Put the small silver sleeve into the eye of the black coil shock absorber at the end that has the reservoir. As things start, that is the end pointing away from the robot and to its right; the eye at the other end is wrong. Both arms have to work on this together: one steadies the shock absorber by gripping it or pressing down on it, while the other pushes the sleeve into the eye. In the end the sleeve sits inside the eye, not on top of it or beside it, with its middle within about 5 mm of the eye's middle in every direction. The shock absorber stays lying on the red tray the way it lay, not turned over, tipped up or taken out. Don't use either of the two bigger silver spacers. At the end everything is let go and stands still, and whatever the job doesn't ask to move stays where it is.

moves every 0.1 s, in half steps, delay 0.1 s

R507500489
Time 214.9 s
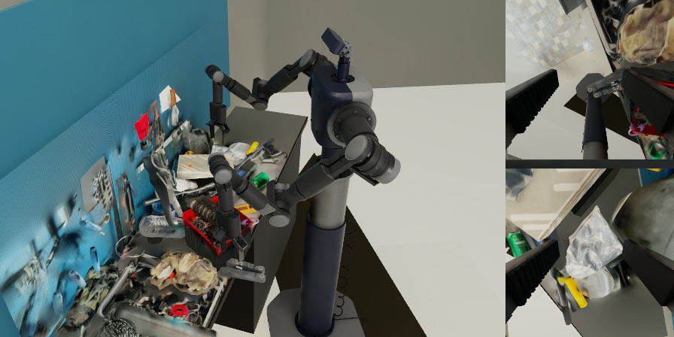C534 R458794740498600496425501566074e511759781 L483785537506600501428503569075e523760563

R513498473498498502500
R528498445496496504490
R542498422496494504490
R554498401494492503482e485464529
R559498389493492505490e453372608
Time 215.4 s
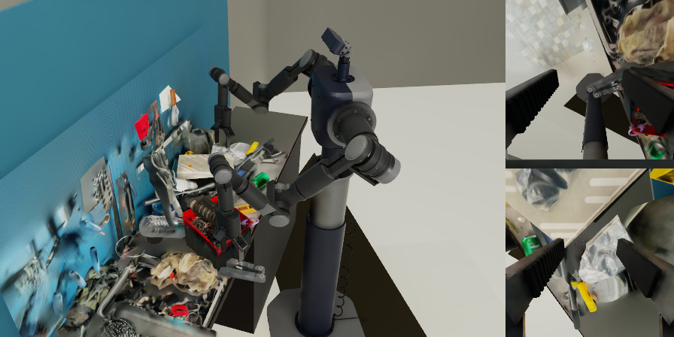C534 R466793727496600493424502565062e510758778 L483785537506600501428503569075e523760563

R560506408499488506484
R553508415499490508491
R549518411497492508488
R542520404495492510495
R543530396493492509492e454448441
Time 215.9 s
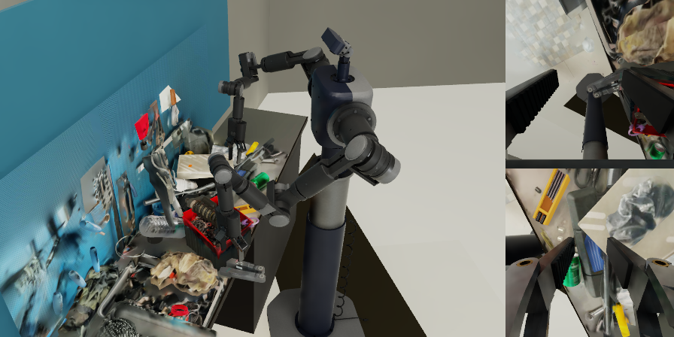C534 R481797700492599487421502561039e497728790 L483785537506600501428503569075e523760563

R547542396491492509500
R545546398491492509493
R547550398491494507500
R543544412491494505495
R538536425492494503500
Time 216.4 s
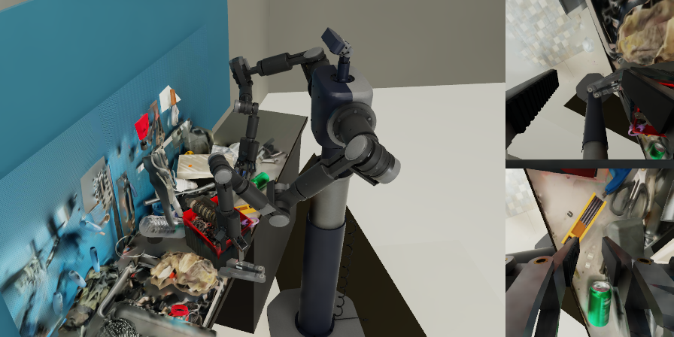C534 R491809675484596478419500558029e490728774 L483785537506600501428503569075e523760563

R525524448494496501500
R519514468
R510504483e494492483
R505498490e493486491
R498496496
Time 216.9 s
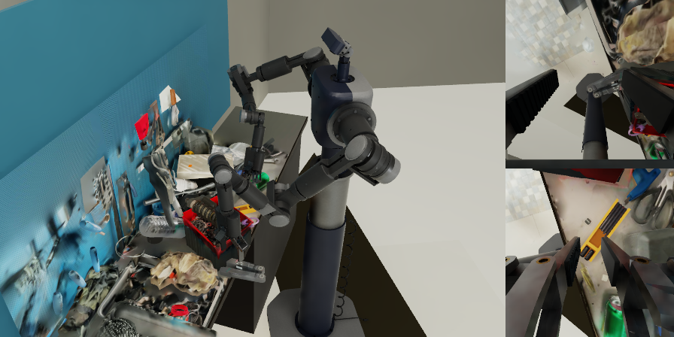C534 R496814666484596475417501556027e490733766 L483785537506600501428503569075e523760563

R501498494
R501498494
hold
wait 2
R498506496502494500500
R497510492504488500500
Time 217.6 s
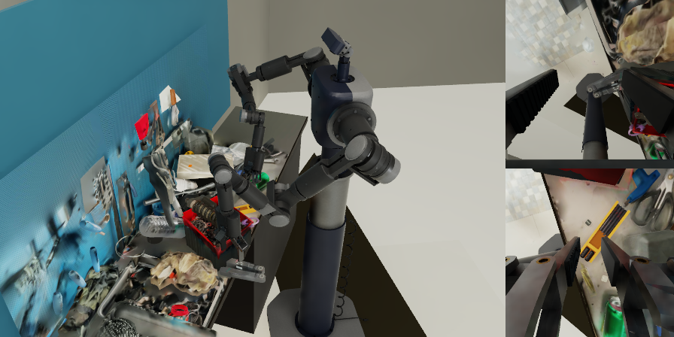C534 R495814665484595475417500555027e490732765 L483785537506600501428503569075e523760563

R494522481508474499500
R489534471512460499500
R484546462516450498500e488490438
R484552456519440496500e492494421
R480552460516446498500
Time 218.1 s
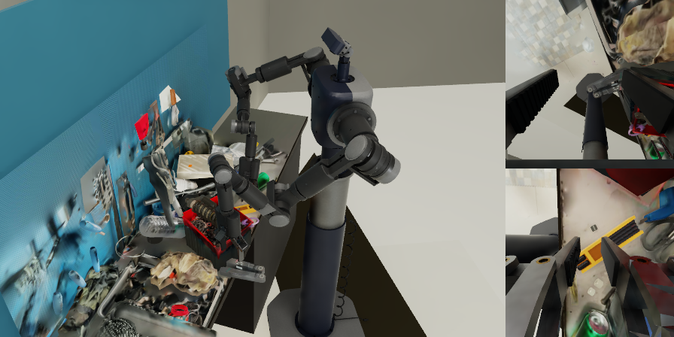C534 R493823659494598482402498521027e488732755 L483785537506600501428503569075e523760563

R484552462514452497500
R491548473512462497500
R494544481510472499500
R497532488506480499500
R501520492504488498500
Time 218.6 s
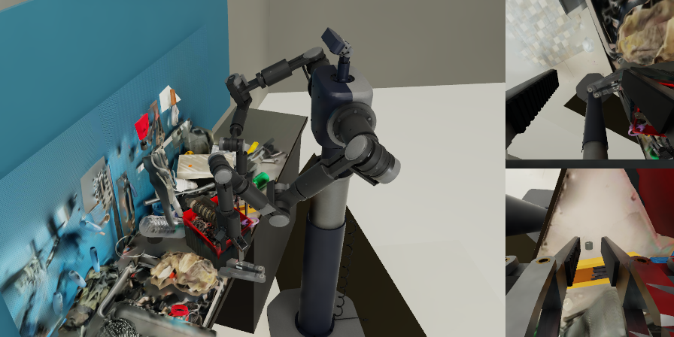C534 R489835652501600492402499482027e489733739 L483785537506600501428503569075e523760563

R500510498
hold
hold
hold
R502506500500500500495
R502510500500498500495
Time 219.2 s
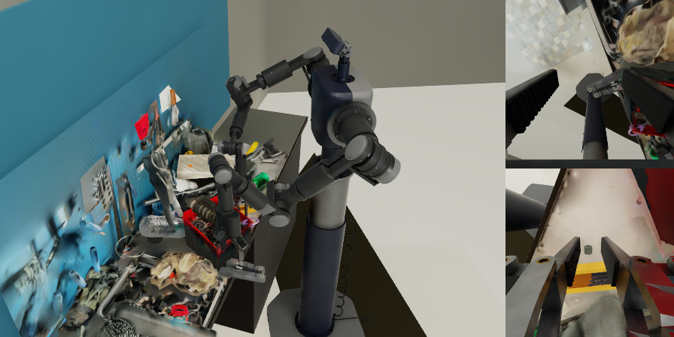C534 R489837651501600493402500478026e490734736 L483785537506600501428503569075e523760563

R504510502
R504510502
R502506502
R502504502
R500502500500502500492
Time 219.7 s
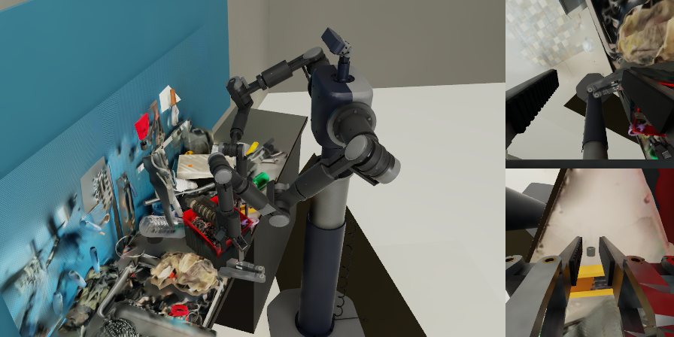C534 R490839652502600493403500477022e490735736 L483785537506600501428503569075e523760563

R500500500500502500492
R500500500500500500495
hold
hold
hold
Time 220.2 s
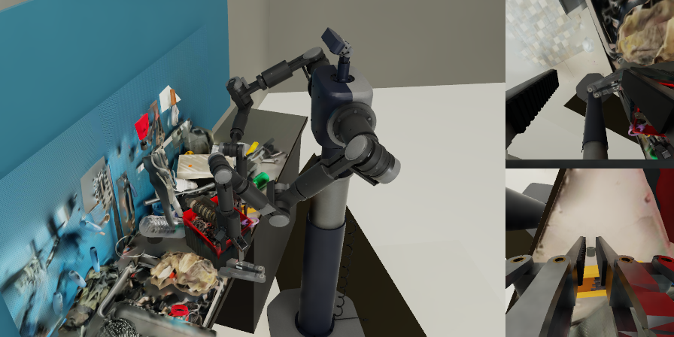C534 R490839652502600494402500478013e490735736 L483785537506600501428503569075e523760564

R500500500500500500496 L493498511500506500500
L487496525500512502500
L473490552502524504500
L463486571502534504500e492490519
R500496498496504502500 L460484580500540504500e492490517
R500494498492510503500 L458486580500542504500
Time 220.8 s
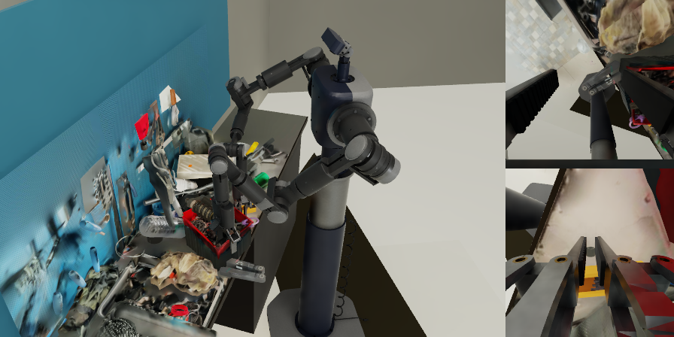C534 R490839651501600493402500478011e491736738 L477782549503600501443501582075e522759567

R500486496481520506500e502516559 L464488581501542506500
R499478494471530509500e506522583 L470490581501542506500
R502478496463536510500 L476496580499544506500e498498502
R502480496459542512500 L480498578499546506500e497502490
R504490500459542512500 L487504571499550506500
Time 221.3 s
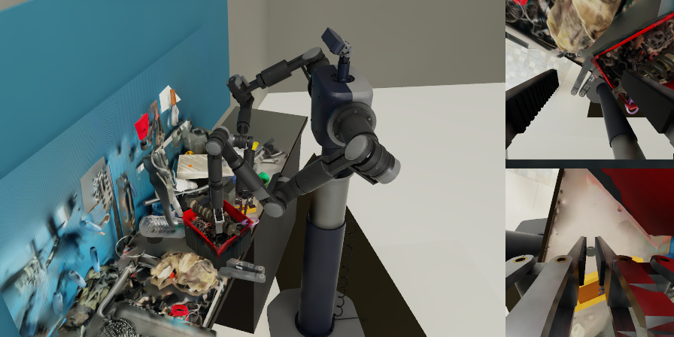C534 R489834648487594469401489507010e493741754 L468779572498600502482498598075e521756572

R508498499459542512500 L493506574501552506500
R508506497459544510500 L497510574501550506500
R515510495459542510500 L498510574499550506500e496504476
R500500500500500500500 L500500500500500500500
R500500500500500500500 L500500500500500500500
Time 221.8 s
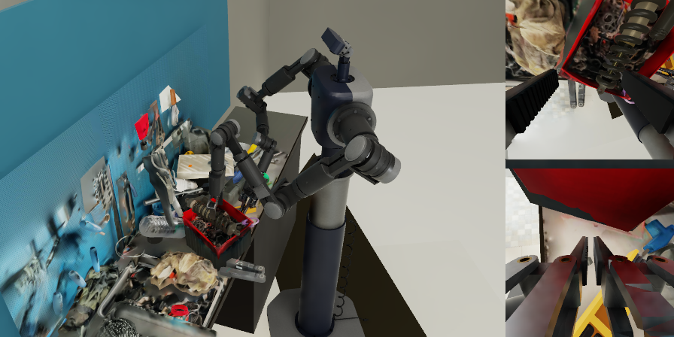C534 R489834646463577448411488545007e508758770 L466781590494600505523497597075e521757571

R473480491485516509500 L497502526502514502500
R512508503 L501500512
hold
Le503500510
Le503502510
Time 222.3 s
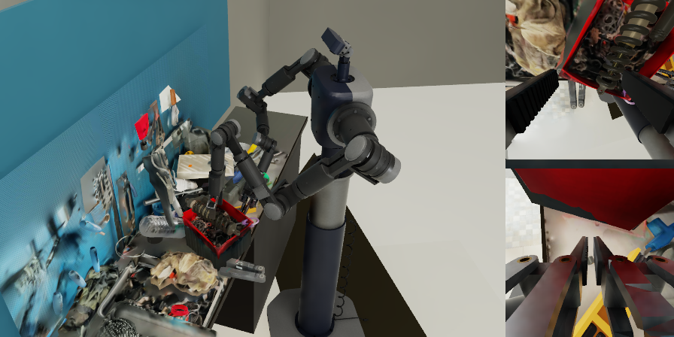C534 R488832645460575447413488549007e508758771 L466781590493600505526497597075e521757570

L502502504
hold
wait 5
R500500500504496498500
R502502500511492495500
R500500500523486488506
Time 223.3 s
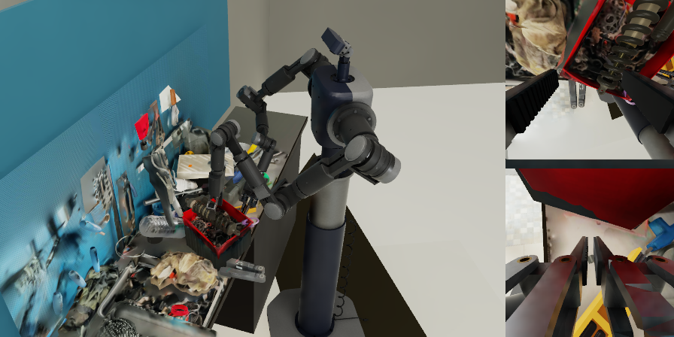C534 R488833646462577448412488546007e506756769 L466781590493600505525497597075e521758571

R496498498534478483506
R492494495540474480511
R490494495544470478508
R491500491540474478510
R493506491536478482507
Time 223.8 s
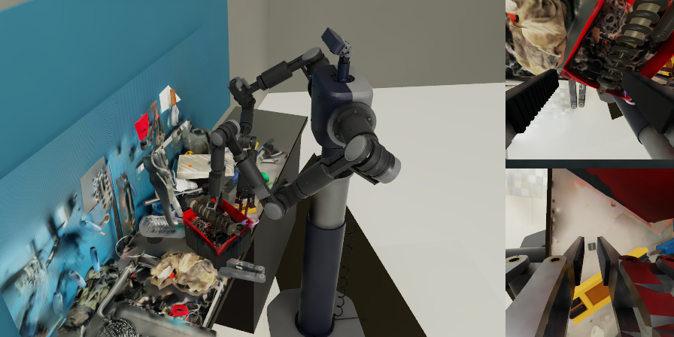C534 R489835648489596474402494521018e493742751 L466781590493600505525497597075e521758571

R495510491523486488505
R497514490513492493500
R500510496506496497500
hold
hold
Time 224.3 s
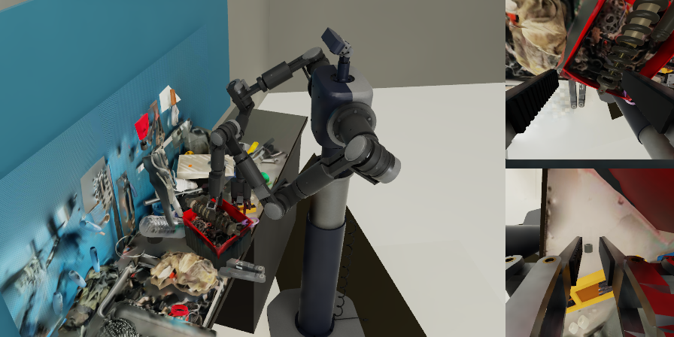C534 R488837647499599490401500510022e492738736 L466781590493600505525497597075e521758571

hold
R504504498500498500500
R506508499500496498500
R504510498
R502512500
R502510500
R502506500
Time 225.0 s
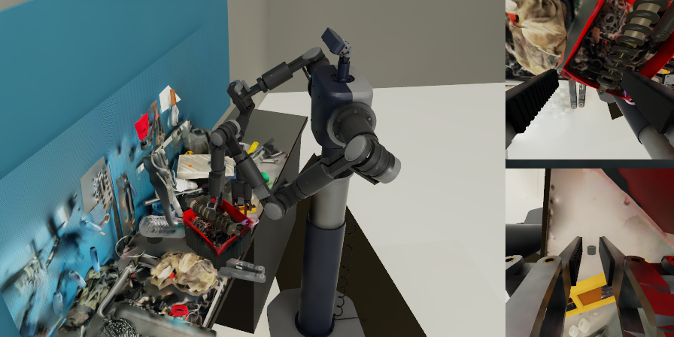C534 R489839647500599490400501508022e492739735 L466781590493600505525497597075e521758571

R500504500500500500492
R500502500500500500492
R500500500500500500494
hold
hold
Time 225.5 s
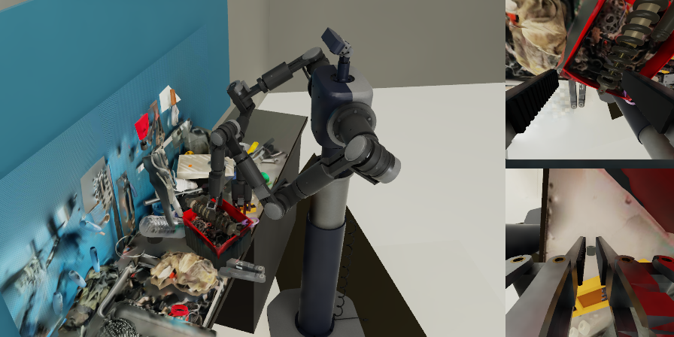C534 R489840647500599490400501509013e493739735 L466781590493600505525497597075e521758571

hold
R502500500500500500495
R500500500500500500495
hold
hold
hold
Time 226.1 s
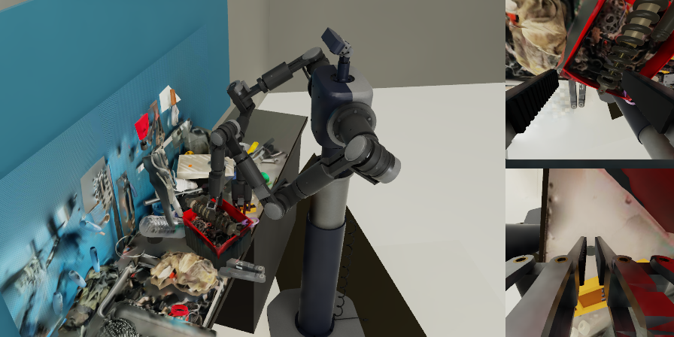C534 R489840647500599490400501508011e493740736 L466781590493600505525497597075e521757570

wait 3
R500496500496504504500 L497492512500508500500
R500494498491508505500 L494482521500514502500
R502490500483514510500 L492488539500528504500e484486478
R500484500475522513500 L494500558499542506500e483488466
R504486504468528517500 L498512544497540506500
R504486504464532520500 L504522537498536504500
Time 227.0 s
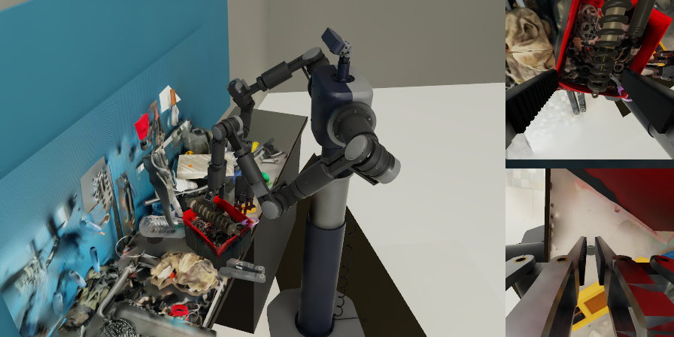C534 R488836644487596474403494524011e493742746 L465780601492599508548497587075e519755568

R509494507464530518500 L505520527500524502500
R508498505464530518500 L505514515500512502500e492496461
R510502505462532518500 L501506506e487490454
R516506504462532516500 L497502490
R516510504464530516500 L499500494
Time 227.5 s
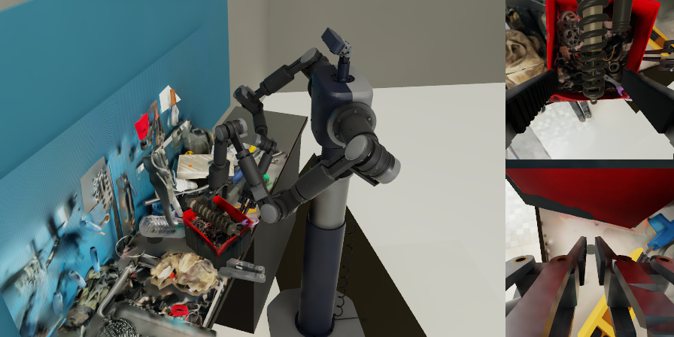C534 R487833644457576451418490556011e506757764 L466784606492599508562499578075e518755562

R520512504466530517500
R518518506470526515500 Le489486471
R522528504475522510500 Le486482464
R516526504485516505500e559536496 L497500492
R514522501492508501500e525516492
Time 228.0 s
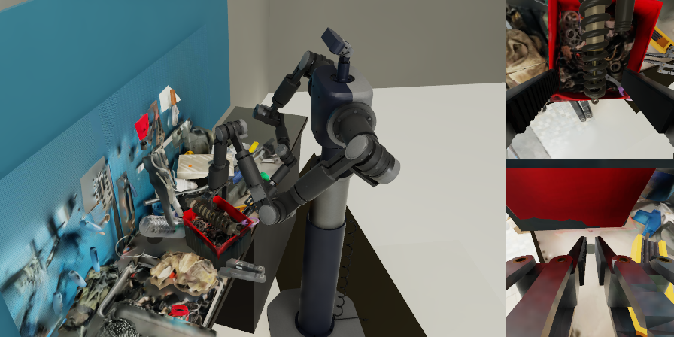C534 R489836644434552446435498576011e530776770 L466783605491599508562499578075e516753558

R504508498 L502500504
R504504500 Le490488479
Le492490481
L498500496
hold
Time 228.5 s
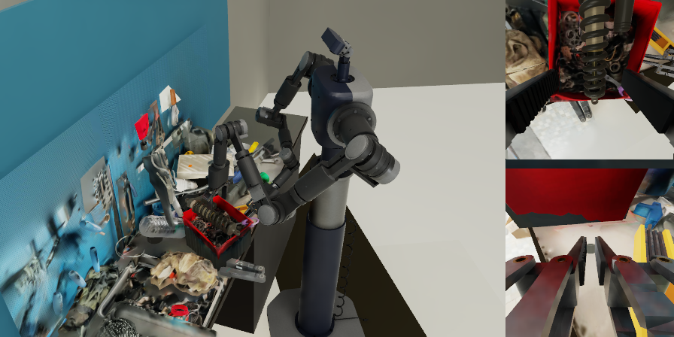C534 R489837645432550446437499578011e533778770 L466783606491599508562499578075e515752556

hold
R500500500500500500514
R500500500500500500514
R500500500500500500511
hold
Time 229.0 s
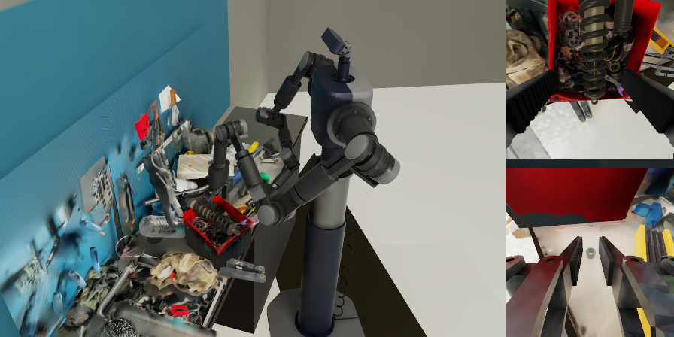C534 R489837645432550446437499578022e533778770 L466783606491599508562499578075e515752555

hold
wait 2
R502500502507500493500
R504500502511500487500
R500490500521500474500
R504490504530500461500
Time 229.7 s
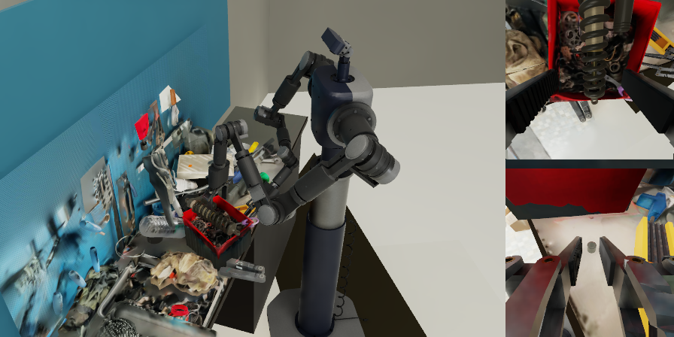C534 R491839646438560450437499578022e529776767 L466783606491599508562499578075e515752555

R492478495535500455500
R494484495539500448500e401432402
R489480491537502452500e418434395
R487484491537502455500
R487488487528502465500
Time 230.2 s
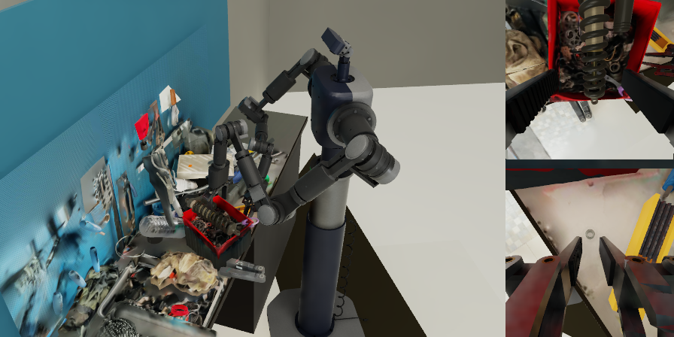C534 R493838648475595480437500578023e509763747 L466783606491599508562499578075e515752555

R491492489519502476500
R493496493509500489500
R496496496
hold
hold
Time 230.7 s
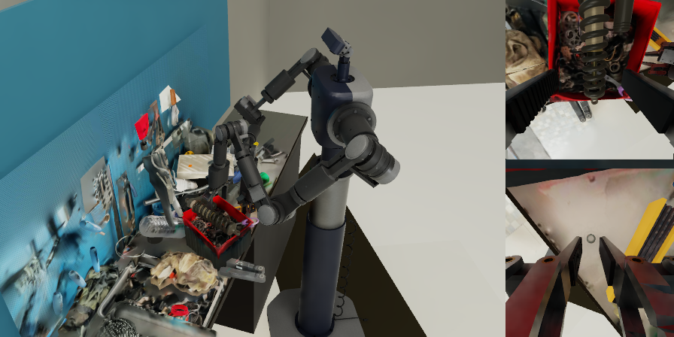C534 R492837647490599492437500578023e505757735 L466783606491599508562499578075e515752555

hold
R498506500
R496510498498502502500
R498510498
R500508500
R500504500500500500491
R500502500500500500491
R500500500500500500493
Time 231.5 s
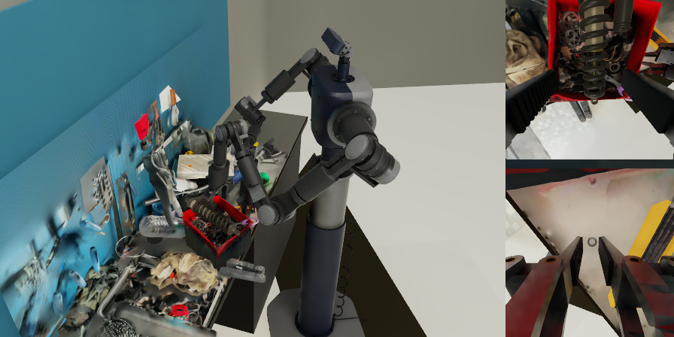C534 R491839646489599491438500578017e505758735 L466783606491599508562499578075e515752555

hold
hold
hold
R502500502500500500496
hold
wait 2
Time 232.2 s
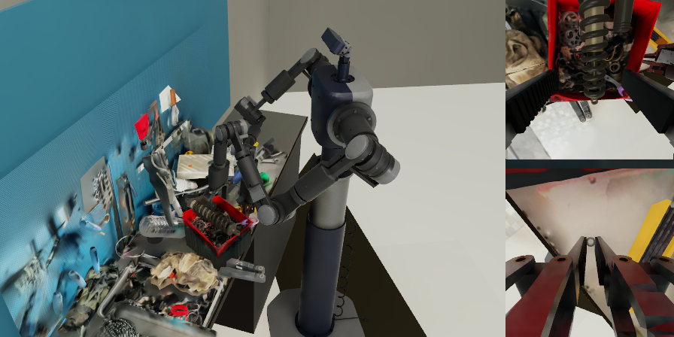C534 R492839646489599491438500578011e505757735 L466783606491599508562499578075e515752555

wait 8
R496488502502494500500
R493476505502490500500
R485446511504480502500 L500514504
R480422518506470503500 L499530506e502502480
R470406519506466505500 L501550508e507510475
R464400522506462505500 L499562506
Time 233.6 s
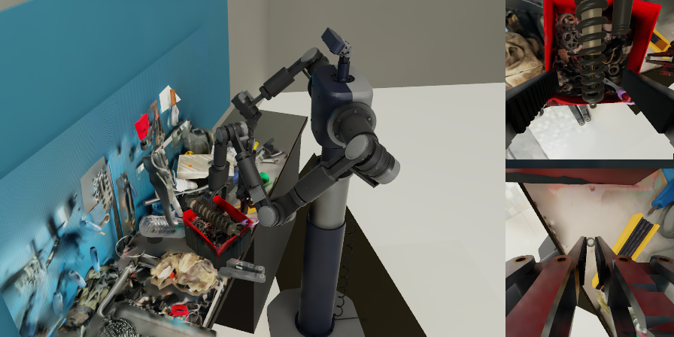C534 R490827649491599493424497565011e500751736 L465787608491599509562499578075e516753554

R452402517507458507500 L501562508
R442408514509456507500e466438499 L503558508
R431416511509452507500e470438495 L502550504
R423424504508448505500 L500544502
R413430501510448505500 L500536500e505506490
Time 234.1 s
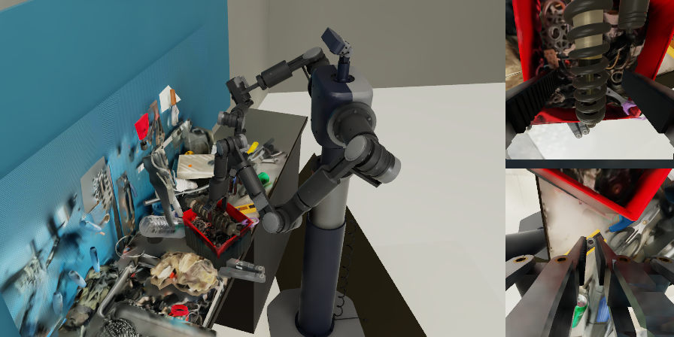C534 R477803654489599496403490524011e490734736 L465801610491599509562499578075e520758551

R408434499511448507500 L502528500e503502490
R405448486511448507500 L500516498498500498490
R406460476510448505500 L500506498500500498490
R405472466510450505500 L500500500500500500485
R404482458510450505500 L500500500500500500494
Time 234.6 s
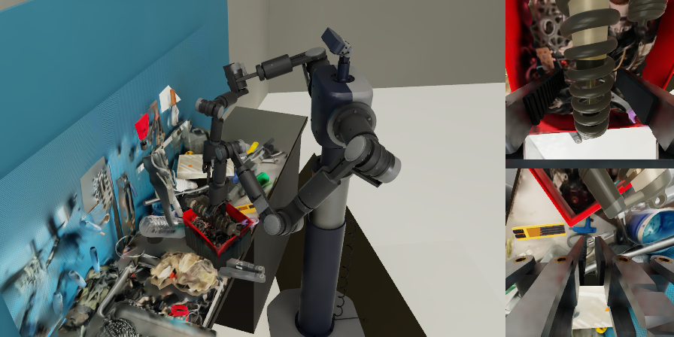C534 R453791652486599500405486471011e486717729 L465806610492599508562499578063e521759550

R414488453510454505500 L500500500500500500492
R420494454510458505500 L500500500500500500495
R442500460508466503500 L500500500500500500493
R459504464506476501500
R485510474502488500500
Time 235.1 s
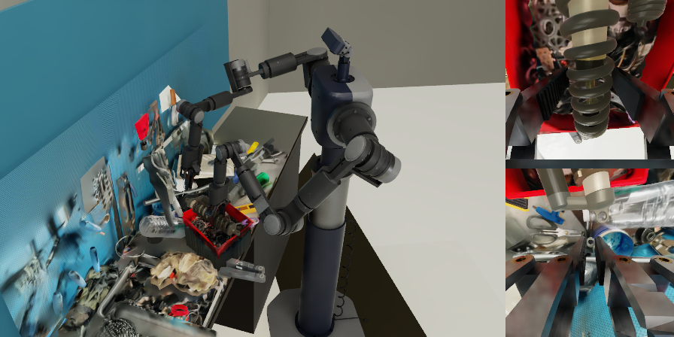C534 R431790642482598501426487434011e490707710 L465806610492599508562499578054e521759550

R508512479e510512481
R505508490 L500500500500500500506
R507504493
hold
hold
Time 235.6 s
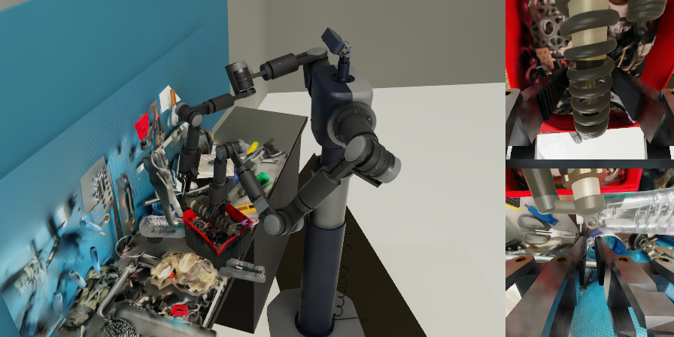C534 R430791638481598501428487432011e493706703 L465806610492599508562499578054e521759550

hold
R503504494
R507506489
R510508485
R510510483
R510508485
R509506489
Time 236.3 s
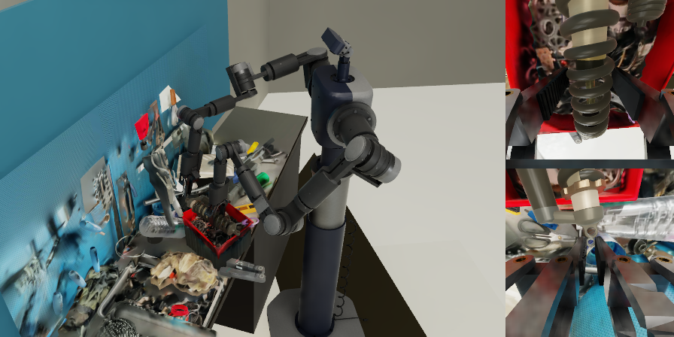C534 R432793635481598501428487432011e495706701 L465806610492599508562499578054e521759550

R505502494
hold
hold
hold
hold
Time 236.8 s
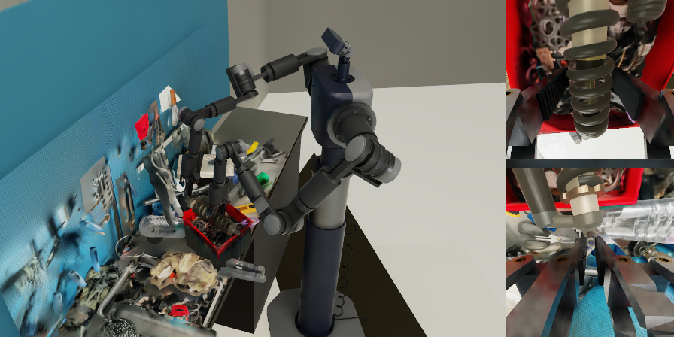C534 R433794635481598501428487432011e496707700 L465806610492599508562499578054e521759550

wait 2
R502502498
R504504496
R504504496
R502504498
R500504498
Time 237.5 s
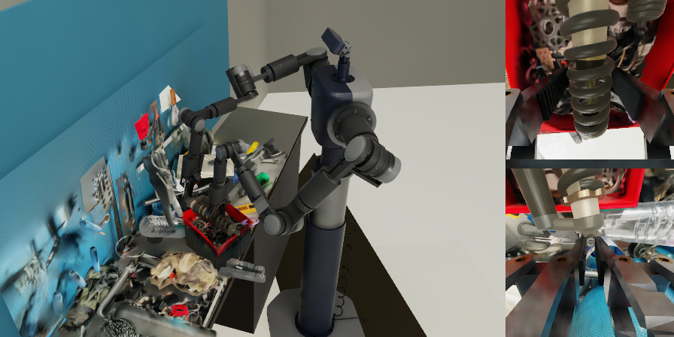C534 R433794634481598501428487432011e496708700 L465806610492599508562499578054e521759550

R500506498
R502506496
R502504498
R504502498
R504502496
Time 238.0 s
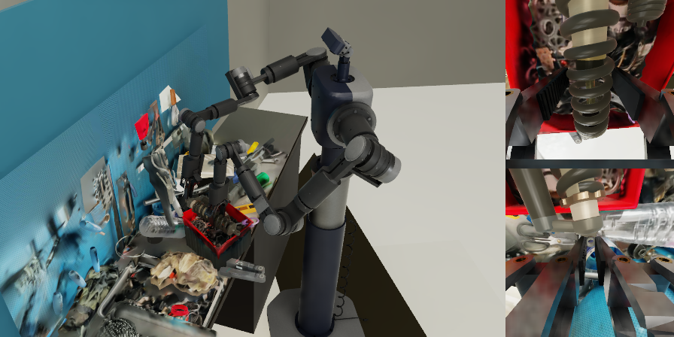C534 R433795633481598501428486432011e496710699 L465806610492599508562499578054e521759550

R502502496
R502504498
R502504498
R502504498
R502504498
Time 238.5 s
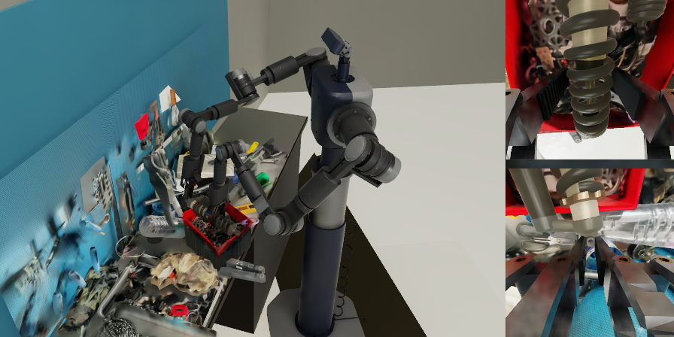C534 R433795633480598501428486432011e497711699 L465806610492599508562499579054e521759550

R502504500
R502504500
R500504500
hold
hold
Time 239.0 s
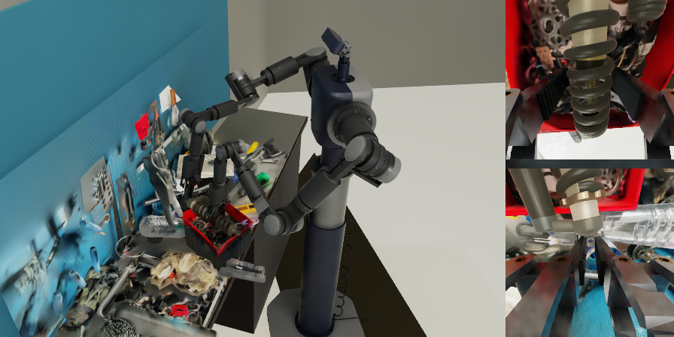C534 R433795633481598501428486432011e497712699 L465806610492599508562499579054e521759550

hold
R502502500
R500500500
hold
R502498500
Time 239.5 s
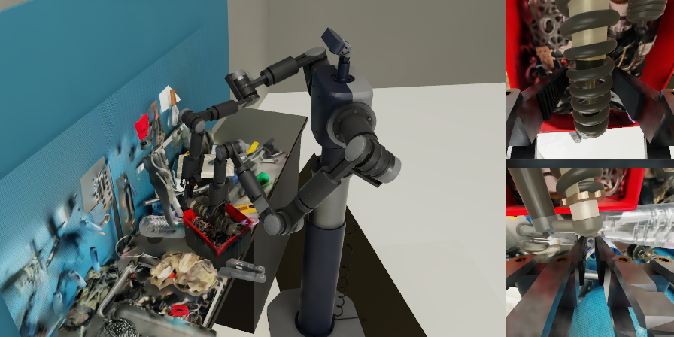C534 R433795633481598501428486432011e497712698 L465806610492599508562499579054e521759550

R502498502
hold
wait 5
R500500498
R502500498
R502500498
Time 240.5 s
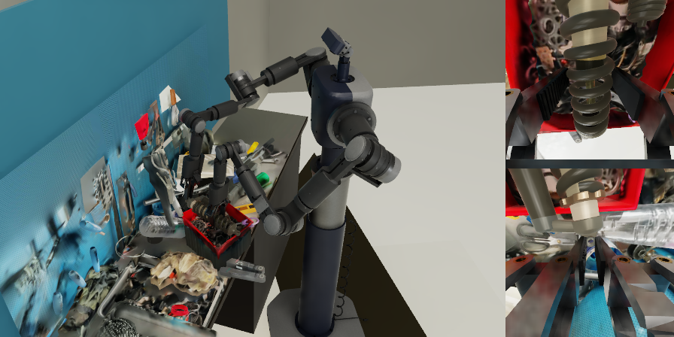C534 R434795633481598501428486432011e497712698 L465806610492599508562499579054e521759550

R502502498
hold
hold
R500502498
hold
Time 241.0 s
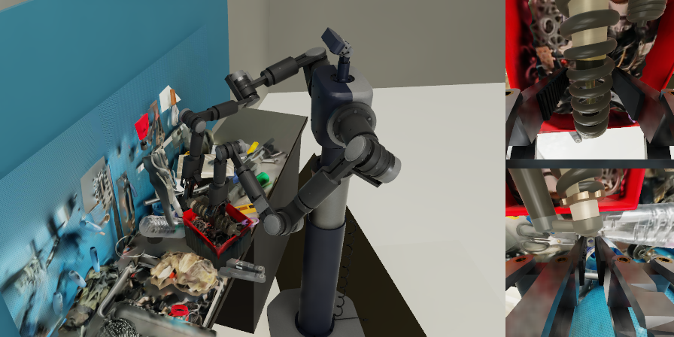C534 R434795633480598501428486432011e497712698 L465806610492599508562499579054e521759550

R500502500
hold
R500502500
hold
R500502500
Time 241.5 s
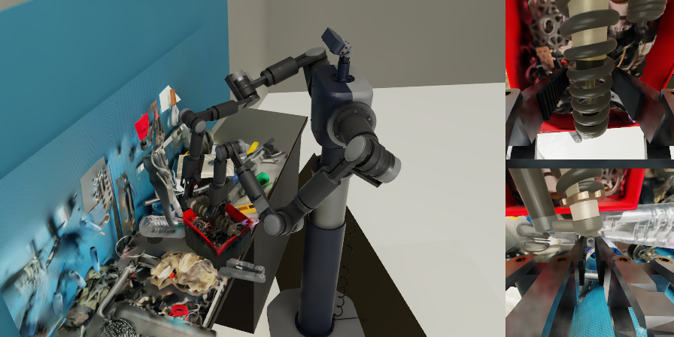C534 R434795633481598501428486432011e497713698 L465806610492599508562499579054e521759550

hold
hold
hold
hold
R500500500
hold
R500498500
R500496502
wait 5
R500498498
hold
R502498498
R502498498
R502500498
hold
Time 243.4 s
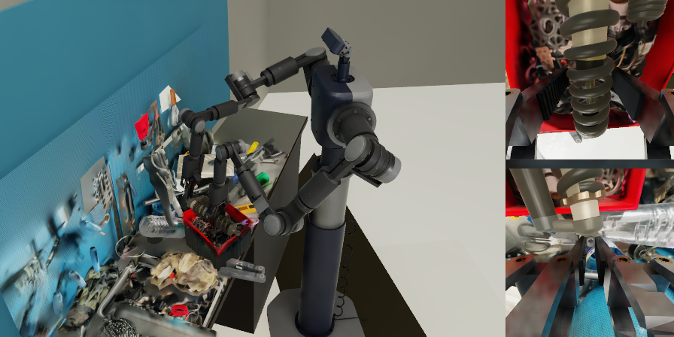C534 R434795633481598501428487432011e497712698 L465806610492599508562499578054e521759550

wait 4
R500502500
R498504500
R500504500498500498500
R500504500496500496500
R498504500494498495500
R500504502493498493500
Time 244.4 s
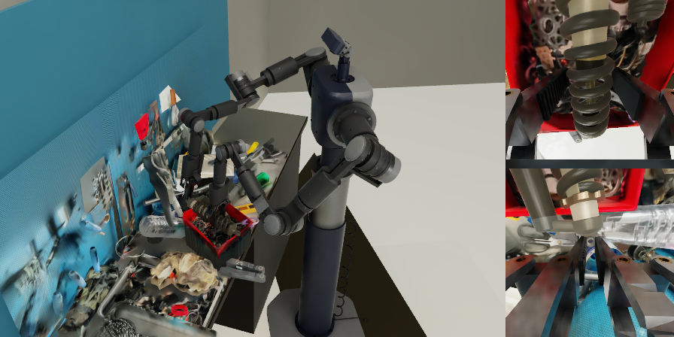C534 R434795633483598499428487432011e497713699 L465806610492599508562499579054e521759550

R500504504493500493500
R498504502493500493500
R498504504495498493500
R500502502495500493500
R498502502494500495500
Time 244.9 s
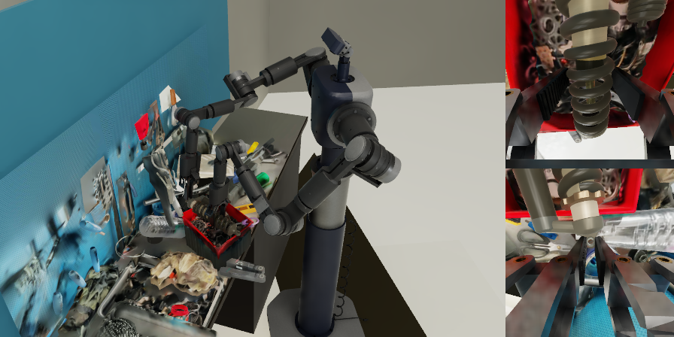C534 R433795633489599492428486432011e495714702 L465806610492599508562499579054e521759550

R498502502
R498506504
R498504502
R500504502
hold
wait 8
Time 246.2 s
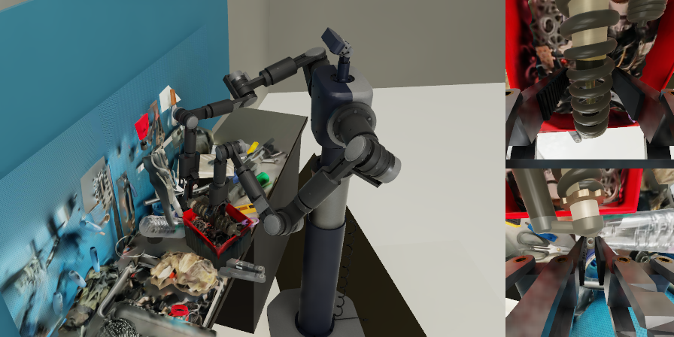C534 R433796633490599490428486432011e495714703 L465806610492599508562498579054e521759550

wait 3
R500498500500500500507
R500498500500500500507
R500496500500500500506
R502492500
R502490500500500500495
R500490500500500500495
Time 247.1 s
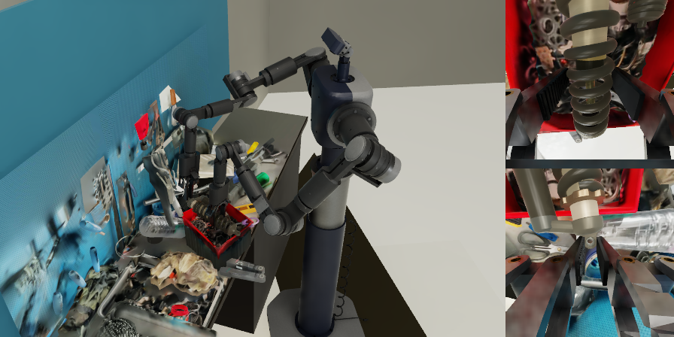C534 R434796634491599491428487432015e495714703 L465806610492599508562498578054e521759550

R500494500500500500492
R500498500
R500506500
R498510500
R498510500
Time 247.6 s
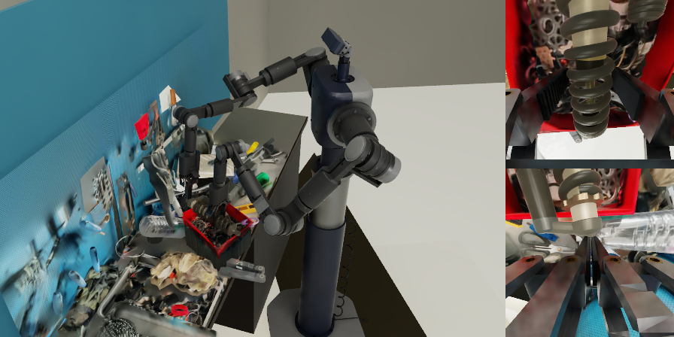C534 R434795633490599490428486432002e494714703 L465806610492599508562498578054e521759550

R498510500
R500506500
hold
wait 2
R502492500
R502486500
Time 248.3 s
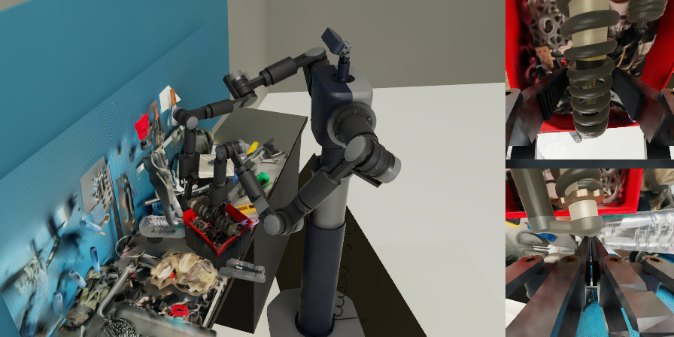C534 R433797633490599490428486432002e494714703 L465806610492599508562498578054e521759550

R507470509500500500508 L500500500500500500514
R516456518500500500508
R515466532500500502515 L500500500500500500507
R518476542500500502511
R519482546500500500516 L500498500500500500508
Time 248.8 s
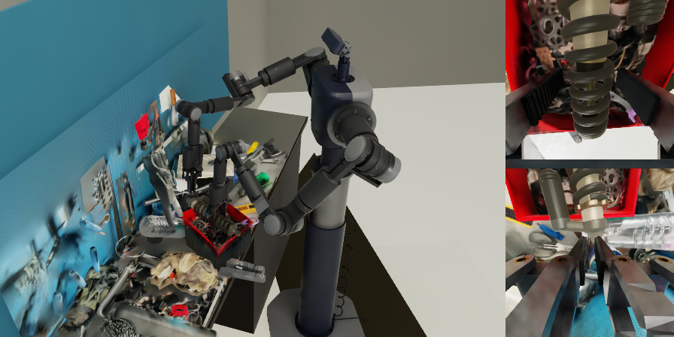C534 R438788637491599490428486432013e492718710 L465806610492599508562498578065e520759550

R519482548500500500511 L500496500500500500508
R514486538500500502512 L502482498500500500507
R507492527500500502507 L504470498
R505496515 L507446493
R500500504 L512424485
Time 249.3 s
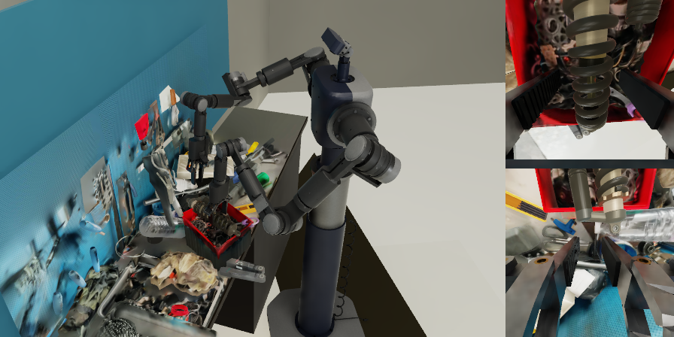C534 R442784646490599490429486431029e489724721 L466802609492599507562499578071e519757550

L512422477
L515428475
Re496490504 L512450483
Re495488506 L505470488
R498498504 L503486494e493488485
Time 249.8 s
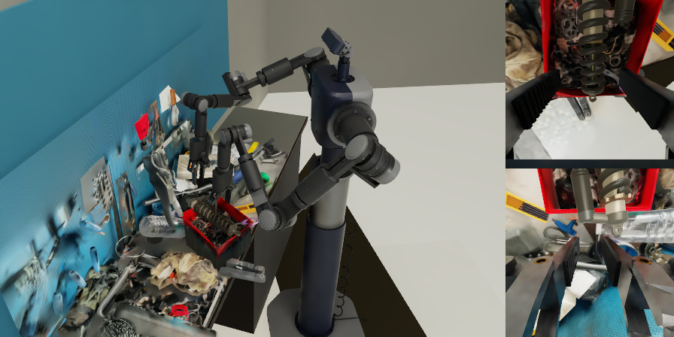C534 R443785646491599490429486431029e489723722 L470786604492599508562499578071e516753549

L500496500e495490487
hold
hold
hold
hold
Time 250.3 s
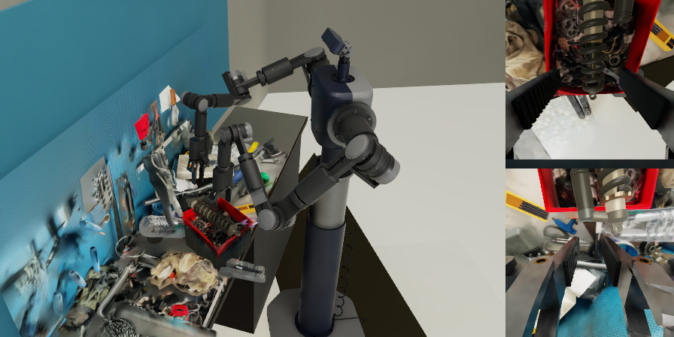C534 R443785646490599490429486431029e489723722 L470784604492599508562499578071e515751548

hold
hold
hold
hold
hold
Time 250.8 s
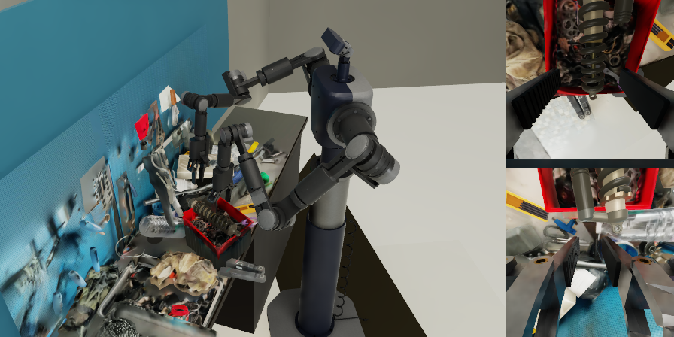C534 R443785646490599490429486431029e488723722 L470784604492599508562499578071e515751548

hold
hold
hold
hold
hold
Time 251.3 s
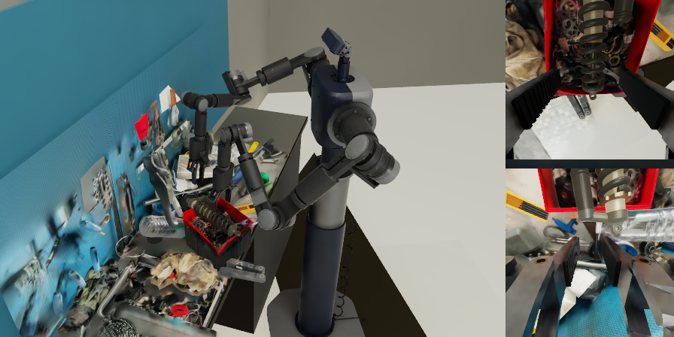C534 R443785646490599490429486431029e488723722 L470784604492599508562499578071e515751548

hold
hold
hold
hold
hold
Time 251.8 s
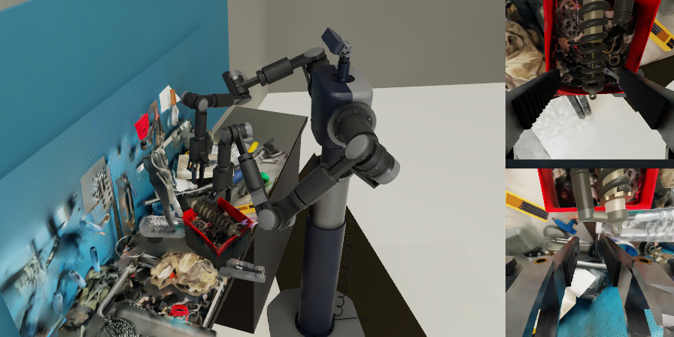C534 R443785646490599490429486431029e488723722 L470784604492599508562499578071e515751548

done
